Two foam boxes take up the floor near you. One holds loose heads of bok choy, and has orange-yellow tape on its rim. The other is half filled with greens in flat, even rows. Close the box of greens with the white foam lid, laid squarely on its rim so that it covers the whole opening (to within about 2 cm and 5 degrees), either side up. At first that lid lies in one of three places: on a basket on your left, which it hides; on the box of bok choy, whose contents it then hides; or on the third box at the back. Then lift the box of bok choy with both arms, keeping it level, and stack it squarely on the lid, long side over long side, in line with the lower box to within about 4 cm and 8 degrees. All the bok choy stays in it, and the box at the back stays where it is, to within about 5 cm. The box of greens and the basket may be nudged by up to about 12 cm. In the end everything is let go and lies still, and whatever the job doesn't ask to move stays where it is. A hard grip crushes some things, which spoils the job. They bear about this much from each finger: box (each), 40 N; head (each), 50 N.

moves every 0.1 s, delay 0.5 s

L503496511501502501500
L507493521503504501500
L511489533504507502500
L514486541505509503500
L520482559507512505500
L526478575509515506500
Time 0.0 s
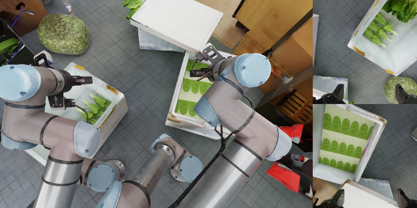C571 R561643341498587550400502493087 L432645331497588548400500495087

L533477591511518508500
L538476603513520509500
L542479610514522510500
L544481614515522511500
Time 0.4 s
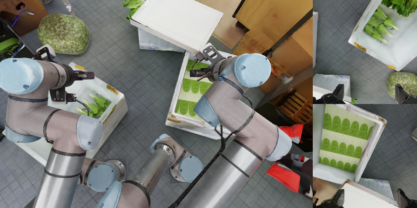C571 R561643341498587550400502493087 L434643337498586551400498499087

L547486615516522512500
L548490616516522512500
L550496616517522513500
L551501615517522514500
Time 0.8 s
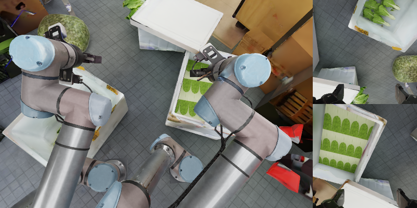C571 R561643341498587550400502493087 L441637357501582558401492513087

L554508614518522515500
L555513613518521515500
L557520611519521516500
L558526609520520517500
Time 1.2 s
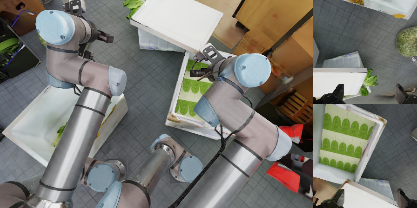C571 R561643341498587550400502493087 L452634385505574567406480529087

L559534606521520518500
L560541603521519518500
L560550598522519519500
L560557593522518520500
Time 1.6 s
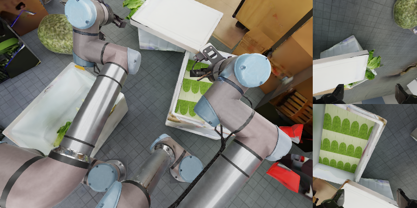C571 R561643341498587550400502493087 L465635412510564576416464541087

L560566586523517521500
L559573580524517521500
L558582571525515522500
L556589564525514522500
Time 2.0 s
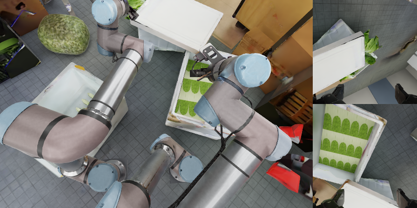C571 R561643341498587550400502493087 L479642438515552584430446547087

L553598553525513523500
L550604544525512523500
L545610532525510522500
L541614523525509522500
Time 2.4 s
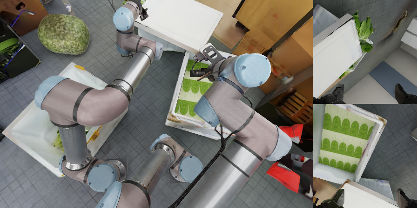C571 R561643341498587550400502493087 L493657459520539590448427544087

L535618511525508521500
L530620502524506520500
L523619494521505517500
L517616490517504515500
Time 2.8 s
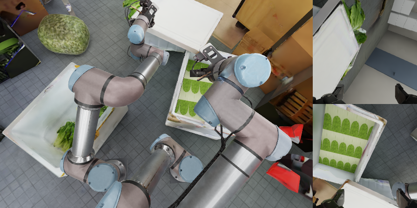C571 R561643341498587550400502493087 L505676472525526593465412533087

L510604490512502510500
L505592491507501506500
L502571493504501503500
L501554495
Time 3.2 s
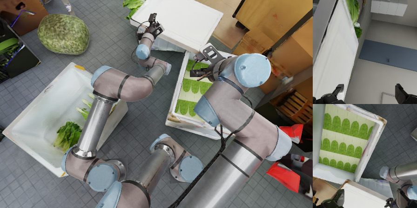C571 R561643341498587550400502493087 L515706478529509595486402513087

L500535497
L500522498
L500512499
L500507499
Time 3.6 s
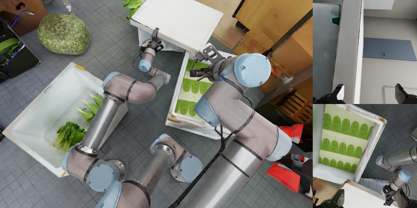C571 R561643341498587550400502493087 L519732476531501595495400502087

L500503500
hold
hold
L500498500
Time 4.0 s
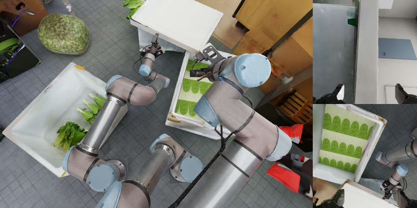C571 R561643341498587550400502493087 L519741475531500595496400501087

L500498500
L500498500
hold
L500498500
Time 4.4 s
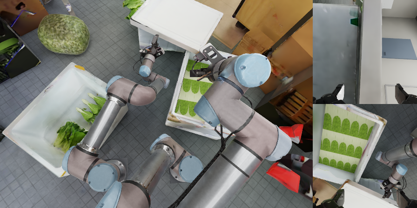C571 R561643341498587550400502493087 L519744475531500595496400501087

L500497500
L500497501
hold
hold
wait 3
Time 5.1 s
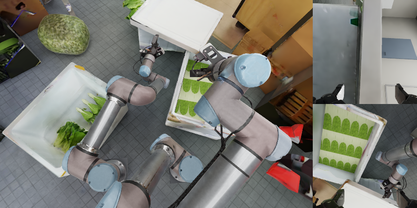C571 R561643341498587550400502493087 L519743475531500595496400501087

hold
hold
hold
L500502499
L500502502
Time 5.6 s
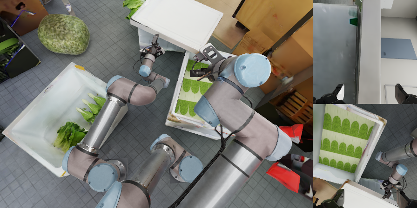C571 R561643341498587550400502493087 L519743475531500595496400501087

L501502505
L503502513
L505502519
L507502524500499501500
L508501526
L507502525
L506501522
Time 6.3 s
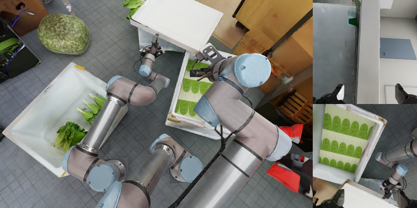C571 R561643341498587550400502493087 L519742475531500595496400501087

L505501518
L504501514
L503502509500500500460
L502502505500500500460
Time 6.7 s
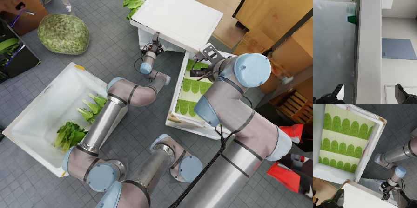C571 R561643341498587550400502493087 L520742481531500595496400501087

L501502503500500500460
L500502501
L500502500500500500460
L500502500500500500460
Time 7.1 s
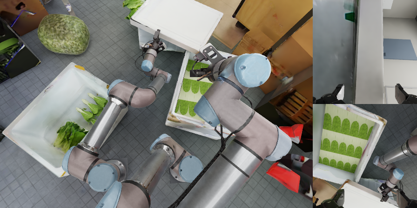C571 R561643341498587550400502493087 L522742485530500595497400501087

L500502500500500500460
L500502500500500500460
L500501500500500500460
hold
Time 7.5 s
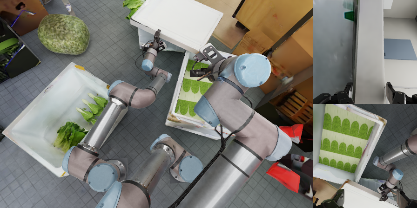C571 R561643341498587550400502493087 L522742486530499595497400500056

hold
hold
hold
hold
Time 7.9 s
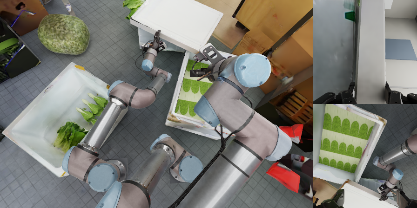C571 R561643341498587550400502493087 L522743486530499595497400500050

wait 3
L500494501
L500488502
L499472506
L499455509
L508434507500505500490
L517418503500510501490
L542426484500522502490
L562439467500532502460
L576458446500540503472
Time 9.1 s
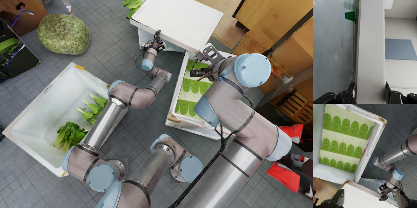C571 R561643341498587550400502493087 L522742487530500595497400501050

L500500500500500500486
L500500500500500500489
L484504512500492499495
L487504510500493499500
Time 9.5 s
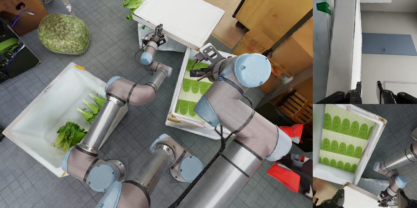C571 R561643341498587550400502493087 L525728488535501594498400502028

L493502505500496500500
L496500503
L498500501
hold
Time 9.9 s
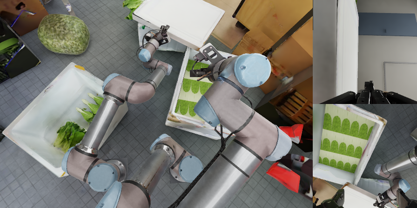C571 R561643341498587550400502493087 L536720481553502585500400502001

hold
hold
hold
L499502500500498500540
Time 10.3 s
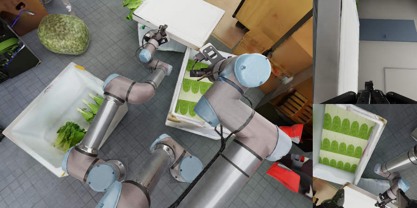C571 R561643341498587550400502493087 L533722484548502588499400503000

L498505500499496500540
L495513500497492501540
L493520500496488502540
L492531500496487503540
L491538499496487503540
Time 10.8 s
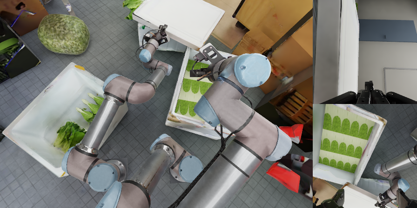C571 R561643341498587550400502493087 L533721484548502588499400502000

L493544499497490502540
L495552499498494502540
L497547499499496501538
L499538499500498500525
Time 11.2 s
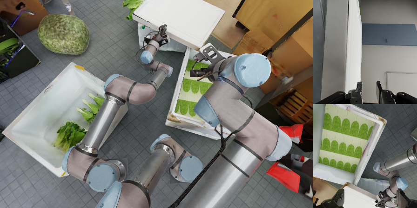C571 R561643341498587550400502493087 L532725484543504590500400504033

L500526499500499500511
L500516499500500500507
L500508500
L500504500
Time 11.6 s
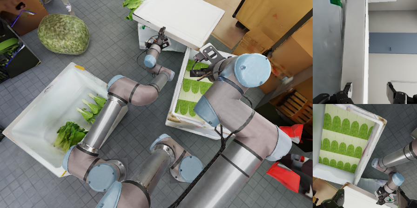C571 R561643341498587550400502493087 L530735484534507594502400507069

hold
hold
hold
hold
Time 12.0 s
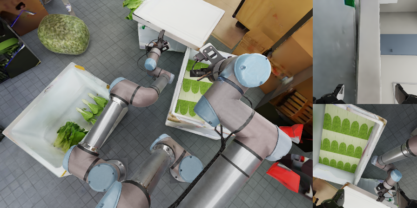C571 R561643341498587550400502493087 L530742483533507594502400507087

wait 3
L502499502
L504499504500501500500
L508499509500502500500
L512500513500503500500
L513500517
L513501519
L511501519
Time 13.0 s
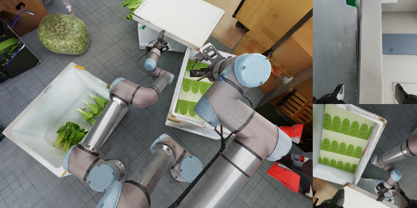C571 R561643341498587550400502493087 L530743483534507594502400507087

L509501517
L506501513
L504500510
L503492507500500500475
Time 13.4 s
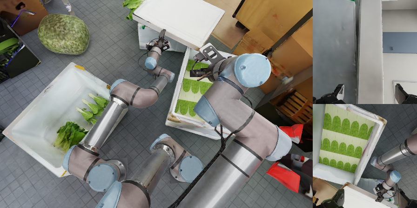C571 R561643341498587550400502493087 L532743486535507593502400507087

L502485505500500500475
L501478504500500500475
L501472503
L501472503500500500460
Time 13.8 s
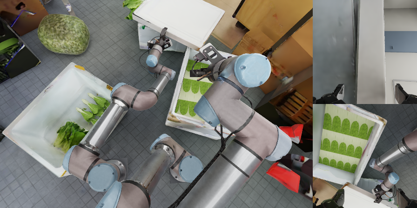C571 R561643341498587550400502493087 L534743490536507593502400507087

L501479502500500500460
L501486501500500500460
L501490500500500500460
L501493500500500500460
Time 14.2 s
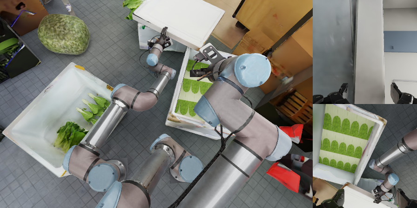C571 R561643341498587550400502493087 L535743492536508593502400507075

L501494500501500500460
L501495500501500500460
L500496500
L500497500
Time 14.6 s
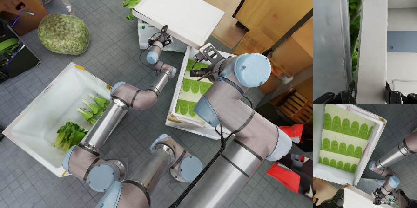C571 R561643341498587550400502493087 L535737492536508593502400508051

L500497500
hold
L500498500
L500496500
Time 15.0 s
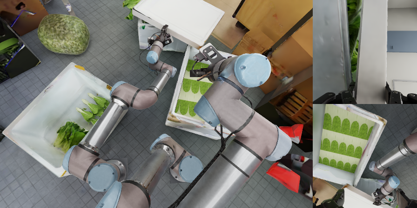C571 R561643341498587550400502493087 L535736492536508593503400508050

L500490500
L500486500
L500482500
L500479500
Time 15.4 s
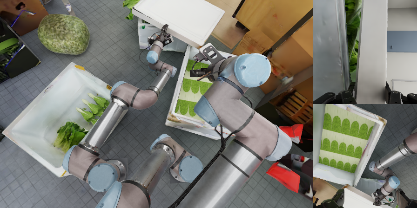C571 R561643341498587550400502493087 L535735492536507593503400507050

L500481500
L500485500
L500491500
L500495500
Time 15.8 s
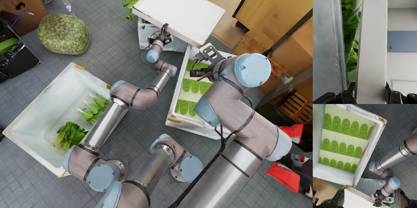C571 R561643341498587550400502493087 L535733492536507593502400507050

hold
hold
L499502500
L499503500
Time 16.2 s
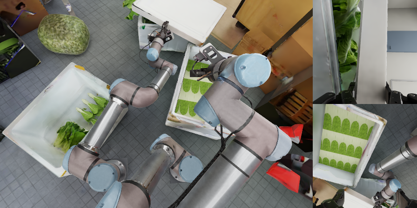C571 R561643341498587550400502493087 L535728492536507593502400507050

L499503500
L500503500
hold
hold
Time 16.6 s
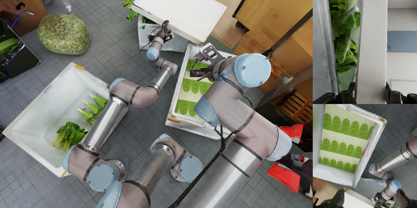C571 R561643341498587550400502493087 L535726492536507593502400507051

hold
hold
hold
L500497500
L500493500
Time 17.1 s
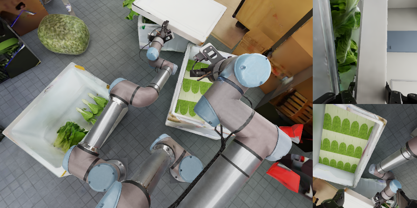C571 R561643341498587550400502493087 L535727492536508593503400507051

L501484499500501500490
L503473498
L515468489500509500490
L526467479499515500490
L539475464499523500490
L547481452499529500490
L551489440500532500490
L551495431500535500490
L548498424500535500490
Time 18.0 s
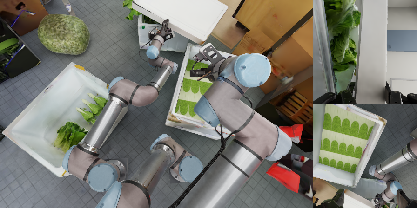C571 R561643341498587550400502493087 L537722492538508592503400507051

L544501419500535500490
L538502414500535499490
L533502412500534499490
L527502409500534499490
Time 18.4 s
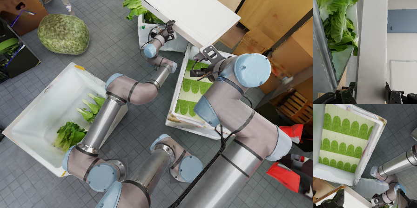C571 R561643341498587550400502493087 L547718482557509582504400508051

L522502408501533499490
L516502407501532498490
L511502406501531498490
L505503406500530498490
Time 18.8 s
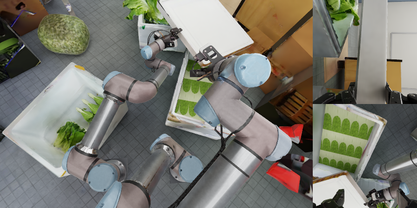C571 R561643341498587550400502493087 L558718463578509561506400506051

L501504405500530498490
L496508407500529498490
L493511408501529498490
L490519418501525498490
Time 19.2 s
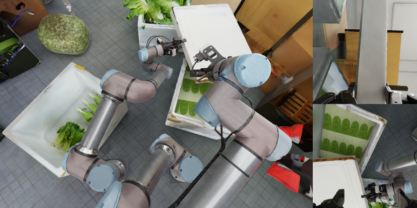C571 R561643341498587550400502493087 L564719441592508537507400504050

L489526427501522498490
L491532447500516498490
L493538464500511499490
L495536479499506500490
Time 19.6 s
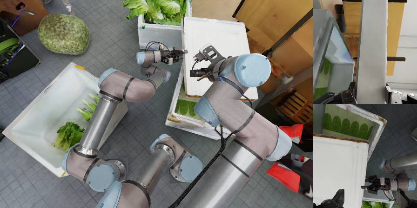C571 R561643341498587550400502493087 L565721419599506513506400503050

L497530489500503500490
L498520494
L499513497
L499508498
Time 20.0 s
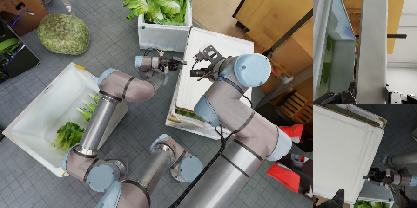C571 R561643341498587550400502493087 L563725401600504495504400501050

L499505499
L500503500
L500502500
hold
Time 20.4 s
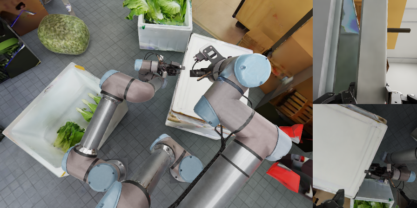C571 R561643341498587550400502493087 L562733397599504491504400501050

hold
hold
hold
hold
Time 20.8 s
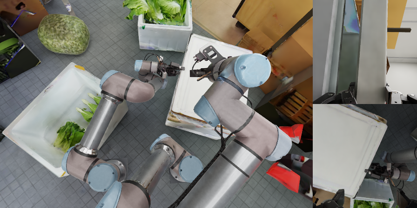C571 R561643341498587550400502493087 L562734397599504491504400501050

hold
L498504499498500500490
L497508498497501500490
L497512498497501500490
L497515498
L498512498498500501490
L499508499499500502490
L500503499500500504514
L501500500501500506500
L502496500503500508507
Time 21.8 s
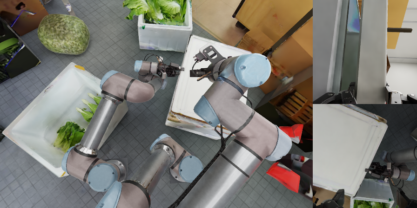C571 R561643341498587550400502493087 L561736397599504490504400503050

L503495500503500510507
L504496499504500512511
L504496499504500514500
L505496498505500516509
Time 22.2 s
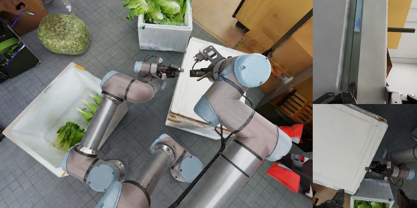C571 R561643341498587550400502493087 L561739396599506490506400504051

L505496498505500517511
L505499497506500519512
L505500497506500520511
L505503497507501523506
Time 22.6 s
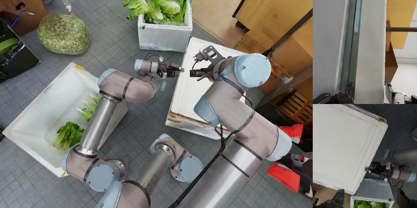C571 R561643341498587550400502493087 L562738397599514490514401502058

L505504497508501525505
L489501501506501520500
L474498505505501515500
L468494507503501509500
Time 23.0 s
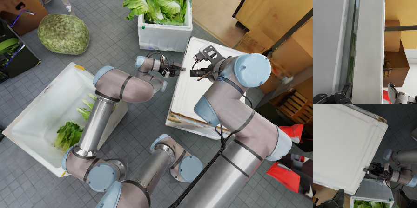C571 R561643341498587550400502493087 L563738396596527491527404498067

L468491508502500505500
L476491506
L485493504
L492494502
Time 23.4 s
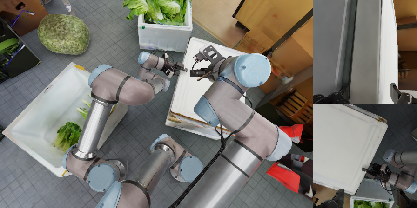C571 R561643341498587550400502493087 L564739396590543493543410493073

L496496501
L498497500
L499497500
L499498500
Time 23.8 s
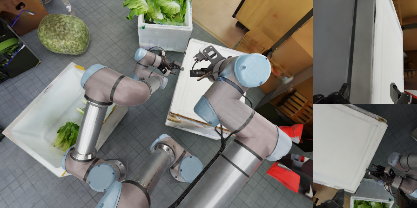C571 R561643341498587550400502493087 L556738398586550494550414491073

hold
hold
hold
hold
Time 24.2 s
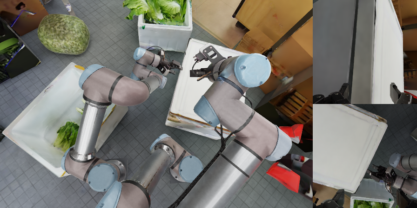C571 R561643341498587550400502493087 L555737398586551494550414490073

hold
R497502500 L496501503499498501514
R494505501499500502500 L491502505497496503514
R486512502497501504500 L477504511494491506514
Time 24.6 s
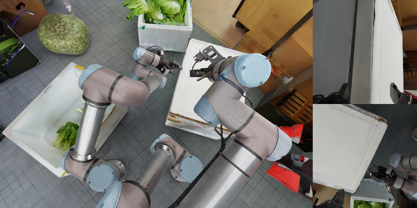C571 R561643341498587550400502493087 L554736398586551494550414490073

R479519503495502506500 L464506517491486510514
R466531504492503508500 L441508522487479514500
R456540504489504510500 L421508526483473517500
R445548503486504511500 L402507525479468519500
R438554501484505511500 L389506522477465519500
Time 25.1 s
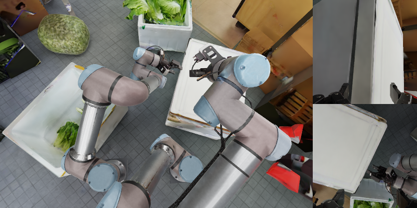C571 R560643341498587550400501493087 L554737399586551495551414492078

R433557498483506511500 L381503516476463517500
R430559495482506509500 L376500510476463516500
R429560491482507507500 L374497504476463513500
R428560488482507506500 L373494499477464511500
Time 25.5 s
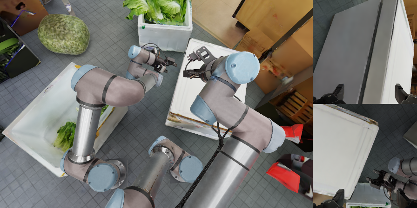C571 R553649342493589545400495495087 L541738404580560502560420508087

R428559485483507504500 L373492494478464509500
R429558483483508502500 L373490491479464507500
R430557480484508500500 L374489488480464506500
R430556478484508499500 L375488485481465505500
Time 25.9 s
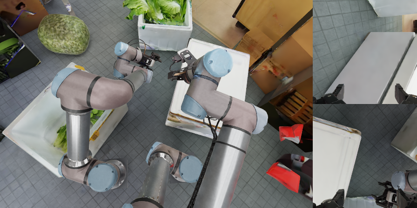C571 R537662342486594533401485501087 L514739409568573511563434541087

R431556476485508497500 L375488482482465504500
R432555474486508496500 L375488479483465503500
R433555472487508495500 L376488476483465502500
R434555470489508494500 L376489473484465502500
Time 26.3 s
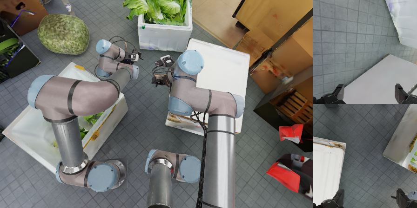C571 R520676339484597520402482509087 L483737409557580516551450569087

R435554468490509493500 L377491470485465502500
R436554466491509492500 L378492468485465502500
R437553464493509491500 L379493465486465502500
R438553463494509490500 L379494462486465501500
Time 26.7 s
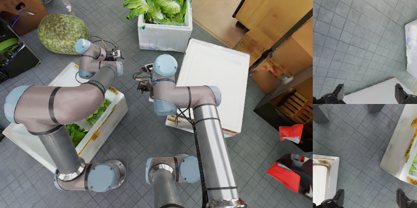C571 R506688334486599509403484517087 L457735406550585519533462586087

R439552462496509490500 L380495459487465501500
R439551462497509490500 L381496456488465502500
R438549461499509490500 L382497453489465502500
R437547461501509490500 L383497451489465503500
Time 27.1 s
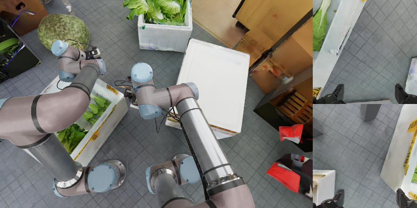C571 R488702327492600500404492526087 L423732398541589521503476597087

R434544462503509491500 L384497448490465503500
R432542462505509491500 L385497446490466503500
R425538462508509492500 L387499442490466504500
R419536462510510494500 L388503438490466504500
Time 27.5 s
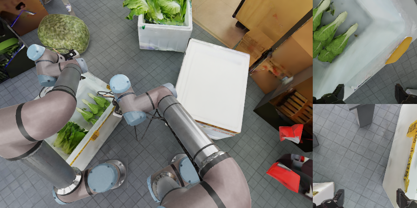C571 R475713319499600496405500533087 L398731390535591522478486597087

R410530463512510496500 L396508437489467505500
R403526464513510499500 L403512436489468505500
R408519468512508501500 L422516444490473504500
R415513473511507502500 L438517451491477503500
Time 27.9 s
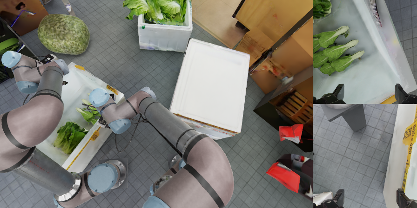C571 R457726309507600497409508541087 L366730377525594522449493585087

R433508479509505503500 L457516463493483502500
R448505484507504503500 L470514473494488501500
R466503490505503502500 L482510483496493501500
R480502494503502501500 L489507490498496500500
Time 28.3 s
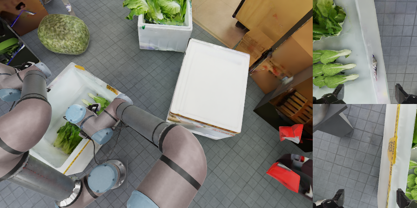C571 R437733300512599505413508548087 L341731363515597520427497569087

R489501497 L494505495
R495501498 L497504498
R497501499 L499503499
L499503500
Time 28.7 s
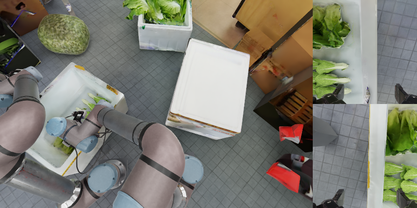C571 R419735295510599513415502553087 L329734353510598516418500557087

L500502501
hold
hold
hold
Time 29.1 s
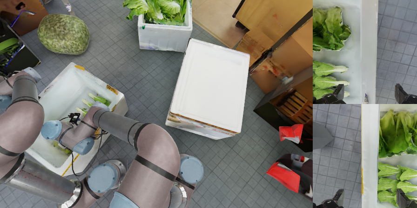C571 R416736294510598515416500554087 L327735351510598515416500555087

hold
hold
R501506501 L500506500
R500512501 L500512500
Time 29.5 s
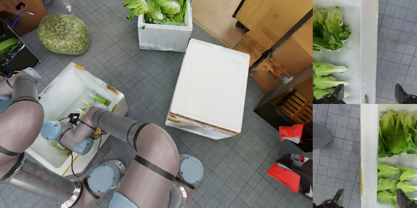C571 R415736294510598515416500554087 L327736351510598515416500554087

R500527501 L500527500
R500541501 L501541499
R500549501500500500476 L501549499499500500477
R500553500500500500476 L501554499499500500477
R500547500500500500476 L501548499499500500477
R501540500 L501540498
R501527500500500500460 L501527498500500500460
R501516500500500501460 L501516498500500500460
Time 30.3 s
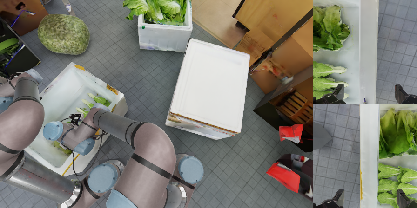C571 R415741294510598515416500554087 L326741351510598515416500554087

R501507500500500501460 L501508498500500500460
R501502500500500500460 L500503499500500500460
R500499500500500500460 L500500499500500500460
R500497500500500500461 L500498499500500500462
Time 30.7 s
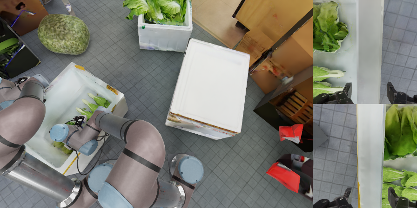C571 R415752294510598515416500554064 L327752351510599514416500554064

R501496499499500500462 L500494498500500500462
R501494499500500500462 L500492498500500500462
R500494499500500500462 L500492498
R500494500 L500493499
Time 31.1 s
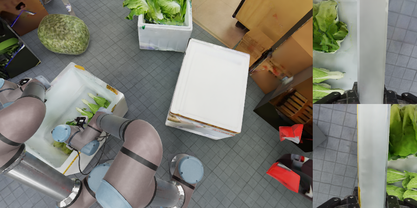C571 R415755294510598515416500554039 L327755351510598514416500554038

R499495500 L499494499
R499496500 L499495500
R499497500 L499496500
R499497500 L499497500
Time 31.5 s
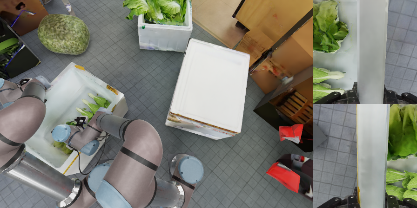C571 R416755294510598515416500554038 L327755351510598514416501554038

R499498500
hold
hold
hold
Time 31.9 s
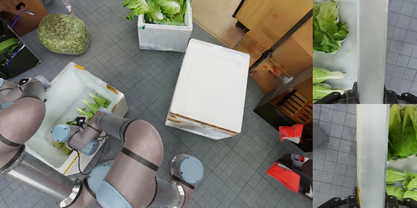C571 R416754294510598515416500554038 L327754351510598514416501554038

hold
R500494501 L500496500
R500489501 L500491500
R503476504 L502477502
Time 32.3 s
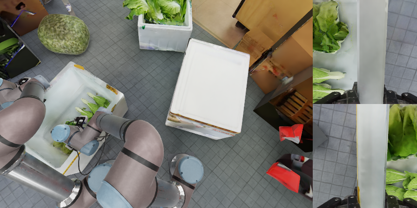C571 R415754294510598515416500554038 L327753351510598514416500554038

R506464507 L504464504
R511462513500498500490 L508462508500499500490
R516464518 L512463512500498500490
R519469522500497500490 L515468514
R521473524 L517472516500497500490
R517481519 L514480513
R512488513 L510486509
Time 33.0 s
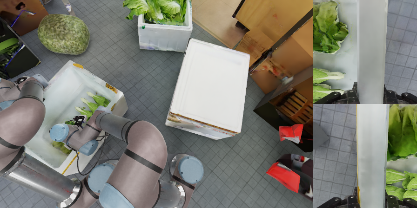C571 R416749294510598515416500554038 L327749351510598514416500554038

R507493508 L506492505
R504497504 L503496503
R502499502 L502498501
hold
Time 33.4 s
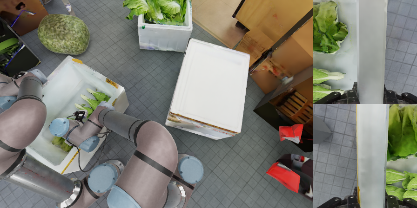C571 R420741299509598515415500553038 L330741354509598515415500553038

R499502499
R499502498
R499502498
R499502498
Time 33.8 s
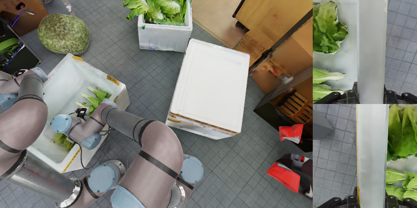C571 R422738302509598515414500552038 L332738356509598515414500552038

R499502498
R499502499
hold
hold
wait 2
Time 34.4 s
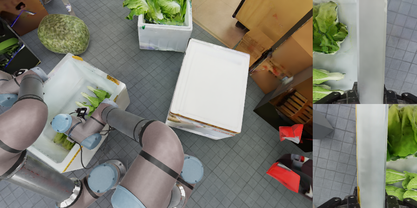C571 R423738302509598515415500552038 L332738356509598515414500552038

hold
hold
R507494509500499500490 L505495506500499500490
R514489516500498500490 L511490511
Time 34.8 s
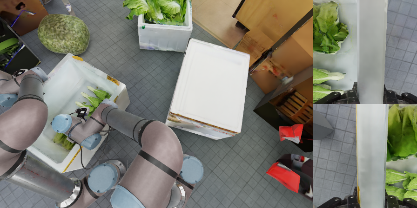C571 R422739301509598515415500552038 L332738356509598515414500552038

R521484524500497500490 L516485516500497500490
R525480529500497500490 L520481519500497500490
R534475538500496500490 L526477524499496500490
R540471545500495501490 L532473529499495500490
R550466556500494501490 L540468536499494500490
R558463565500493501490 L546464541500493500490
R565460574500492500490 L552462546500492500490
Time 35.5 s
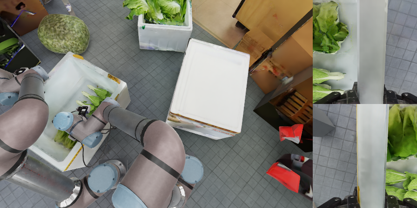C571 R425737305509598515414500551038 L334736358509598515414500551038

R570458580500491500490 L557460550500491500490
R574457584500491500490 L560459552500491500490
R576456586501491500490 L563458553500491500490
R576456586501491501490 L564457554500491500490
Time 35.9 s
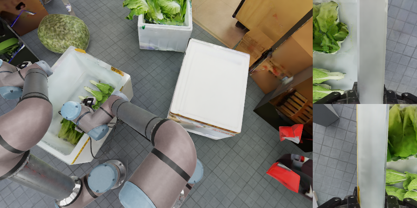C571 R434731315509599515412501547038 L341730365508599515412500547038

R577455586501491501490 L565456554500491500490
R577452585501491501490 L567454553499491500490
R578449583500491501490 L568451552499491500490
R579445579500491500490 L571447549499491500490
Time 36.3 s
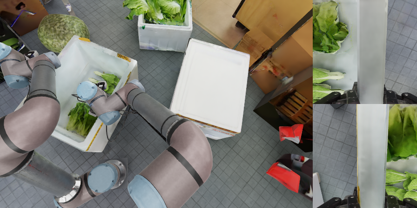C571 R450721334508599515409501540038 L354721376507598516409500541038

R580441575500492500490 L572443547500492500490
R581434567501493500490 L575436542500493500490
R581429559501494500490 L576430538500494500490
R578419538501497501490 L576421526500497500490
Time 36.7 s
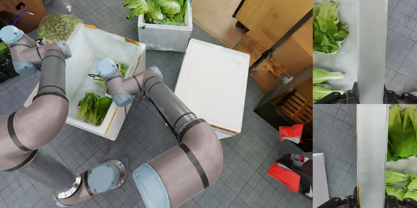C571 R469711354506599516406501533038 L369710389506599516406500533038

R575412520 L575413516
R574409497500501501490 L577410502500501500490
R574408480500503500490 L578409492500503500490
R582417474500503500490 L587418487500503500490
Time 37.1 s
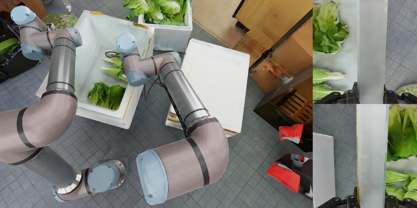C571 R488697373505599516404501527038 L386697401505599516404500527038

R590427472500503500490 L595428485500503500490
R601442478 L604443486
R609455483 L611455489
R614467490 L616467491
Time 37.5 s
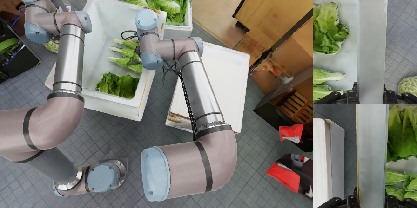C571 R506678379504599516403500525038 L404677406504599516403500525038

R618476494 L619476493
R620483497 L621483494
R622487498501499500490 L622487495500499500490
R622489497 L623489495
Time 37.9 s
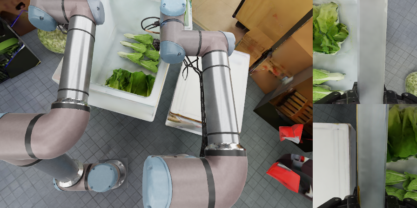C571 R528660374505599516404500527038 L426659403505599516404500527038

R623491496 L624491494
R623492494 L624492494
R623493492 L625494493
R622493489 L625494492
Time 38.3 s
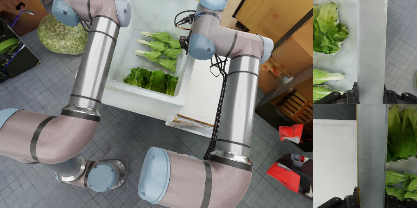C571 R556653372505599516404500527038 L455653401505599516404500527038

R622494487 L625494491
R622494485500501501490 L625494490500501500490
R621495484 L625495490
R619498483500502501490 L622498489500502500490
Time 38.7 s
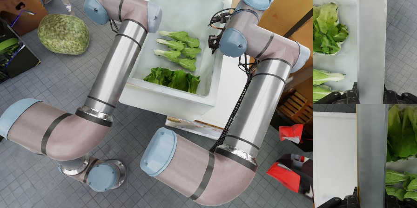C571 R586650372505598517404500527038 L484650399505599516404500527038

R616500483 L620501489
R604507483 L608508489
R593513485 L597514490
R572522487 L575523491
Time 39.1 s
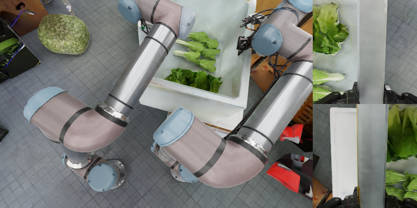C571 R615649369505598517404500527038 L514648397505599516404500527038

R554528490 L557529492
R536528493 L538529494
R523525495 L526527496
R513519496 L515520498
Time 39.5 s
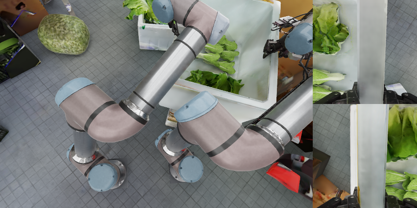C571 R640648366505598517404500528038 L539648395505599516404501528038

R506513498 L509514499
R502508499 L505509500
R500505499 L503506501
R500503500 L502504501
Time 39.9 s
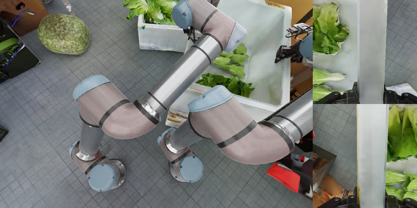C571 R658654363505598517404500528038 L557653393505599516404501528038

R499502500 L502503501
L502503501
L502503501
L502503501
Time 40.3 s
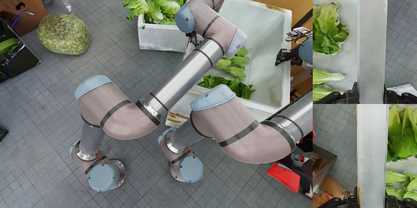C571 R660657362505598517404500528038 L559656392505599516404501528038

L502503501
L502503501
L502503501
L502503501
L501503501
L501503501
R499506499 L501507500
R498510497 L501511498
R498516497 L500517497
R498520496 L500520496
R498519497 L500519498
R498519498499501500490 L500519499
R499515501 L501515501500501501490
R499512503 L502512503
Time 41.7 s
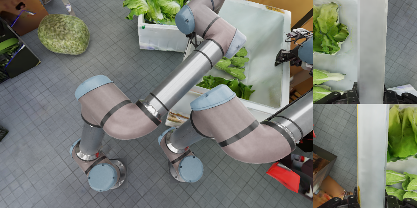C571 R661659362505598517404500528038 L559658392505599516404500528038

R499508503 L501508503
R499506503 L502506503
R499505501 L502505502
R499503501 L501504502
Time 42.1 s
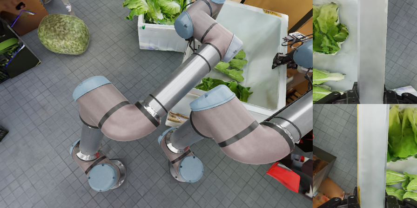C571 R661663361505598517404500528038 L559663391505599516404500528038

R499502500 L501503501
R498502500 L501503501
R498502500 L501502501
R498502500 L501502501
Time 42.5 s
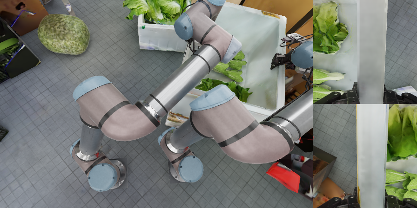C571 R661665362505599516404500529038 L559665392505599516404500529038

R498502500 L501502501
R498502500 L501502501
R498502500 L501502501
R498502500 L501502501
R498502500 L501502501
R498502500 L501502501
R498501500499500501522 L501502501499500500522
R498501500499500501522 L501502501499500500522
R498502500499500501522 L501502501499500500522
R499501500499500501522 L501502500499500500522
R499501500499500500522 L501502501500500500519
R499502499499500500507 L499504501
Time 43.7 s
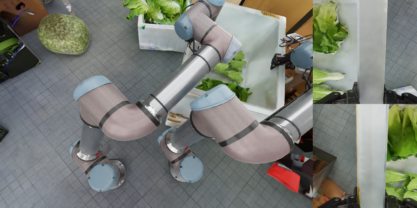C571 R661665362505599516404500529038 L559665392505599516404500529038

R500502499 L499503501
L499502500
L499502500
hold
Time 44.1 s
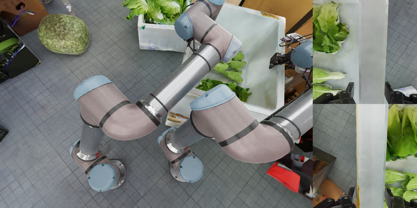C571 R660665362505599516404500529056 L560665392505599515404500529058

hold
hold
hold
R500494501501500500528 L500492498500500500528
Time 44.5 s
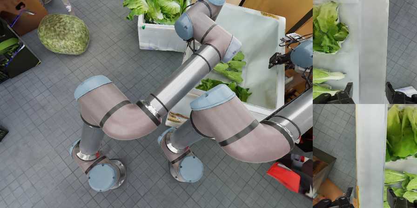C571 R660665362505599515404500528060 L560665392505599515404500529059

R500488501501500500528 L499487496500500500528
R500471501501500500528 L498470491500500500528
R500456501501500500527 L496455486500500500528
R500443500500500500519 L495442482500500500516
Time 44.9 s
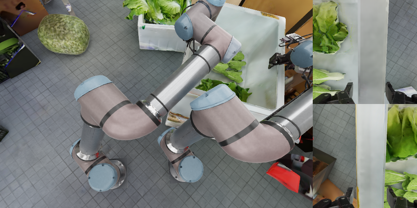C571 R660666362505599515404500529060 L560666392504599515404500529059

R500436500 L494434480
R500443500 L495442482
R500453500 L496451484
R500468500 L497466489
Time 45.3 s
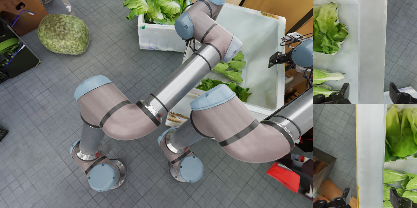C571 R660665362505599515404500529069 L559665392504599515404500529071

R500481500 L498479493
R499489500 L499488496
R499494500 L500494498
R500497500 L500497499
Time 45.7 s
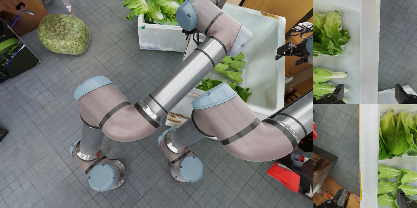C571 R660650362504599515404500529087 L558650387504599515404500529087

R500498500 L500498499
hold
hold
hold
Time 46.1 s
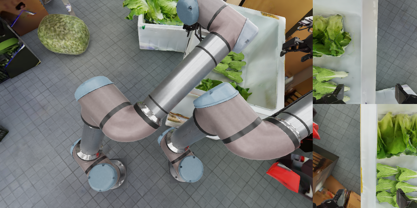C571 R660644362504599515404500529087 L558644385504599515404500529087

hold
hold
hold
hold
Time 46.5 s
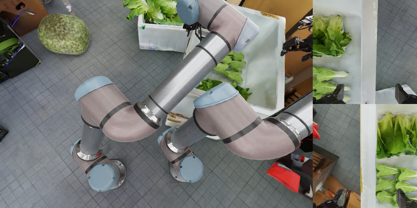C571 R660643362505599515404500529087 L557643385504599515404500529087

hold
hold
hold
hold
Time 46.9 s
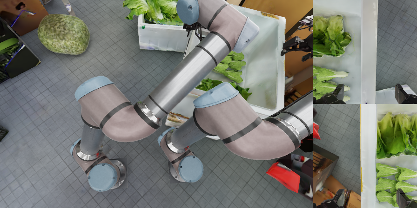C571 R660643362505599515404500529087 L558643385504599515404500529087

hold
hold
hold
hold
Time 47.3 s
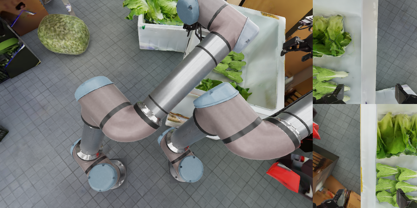C571 R660643362505599515404500529087 L558643385504599515404500529087

done
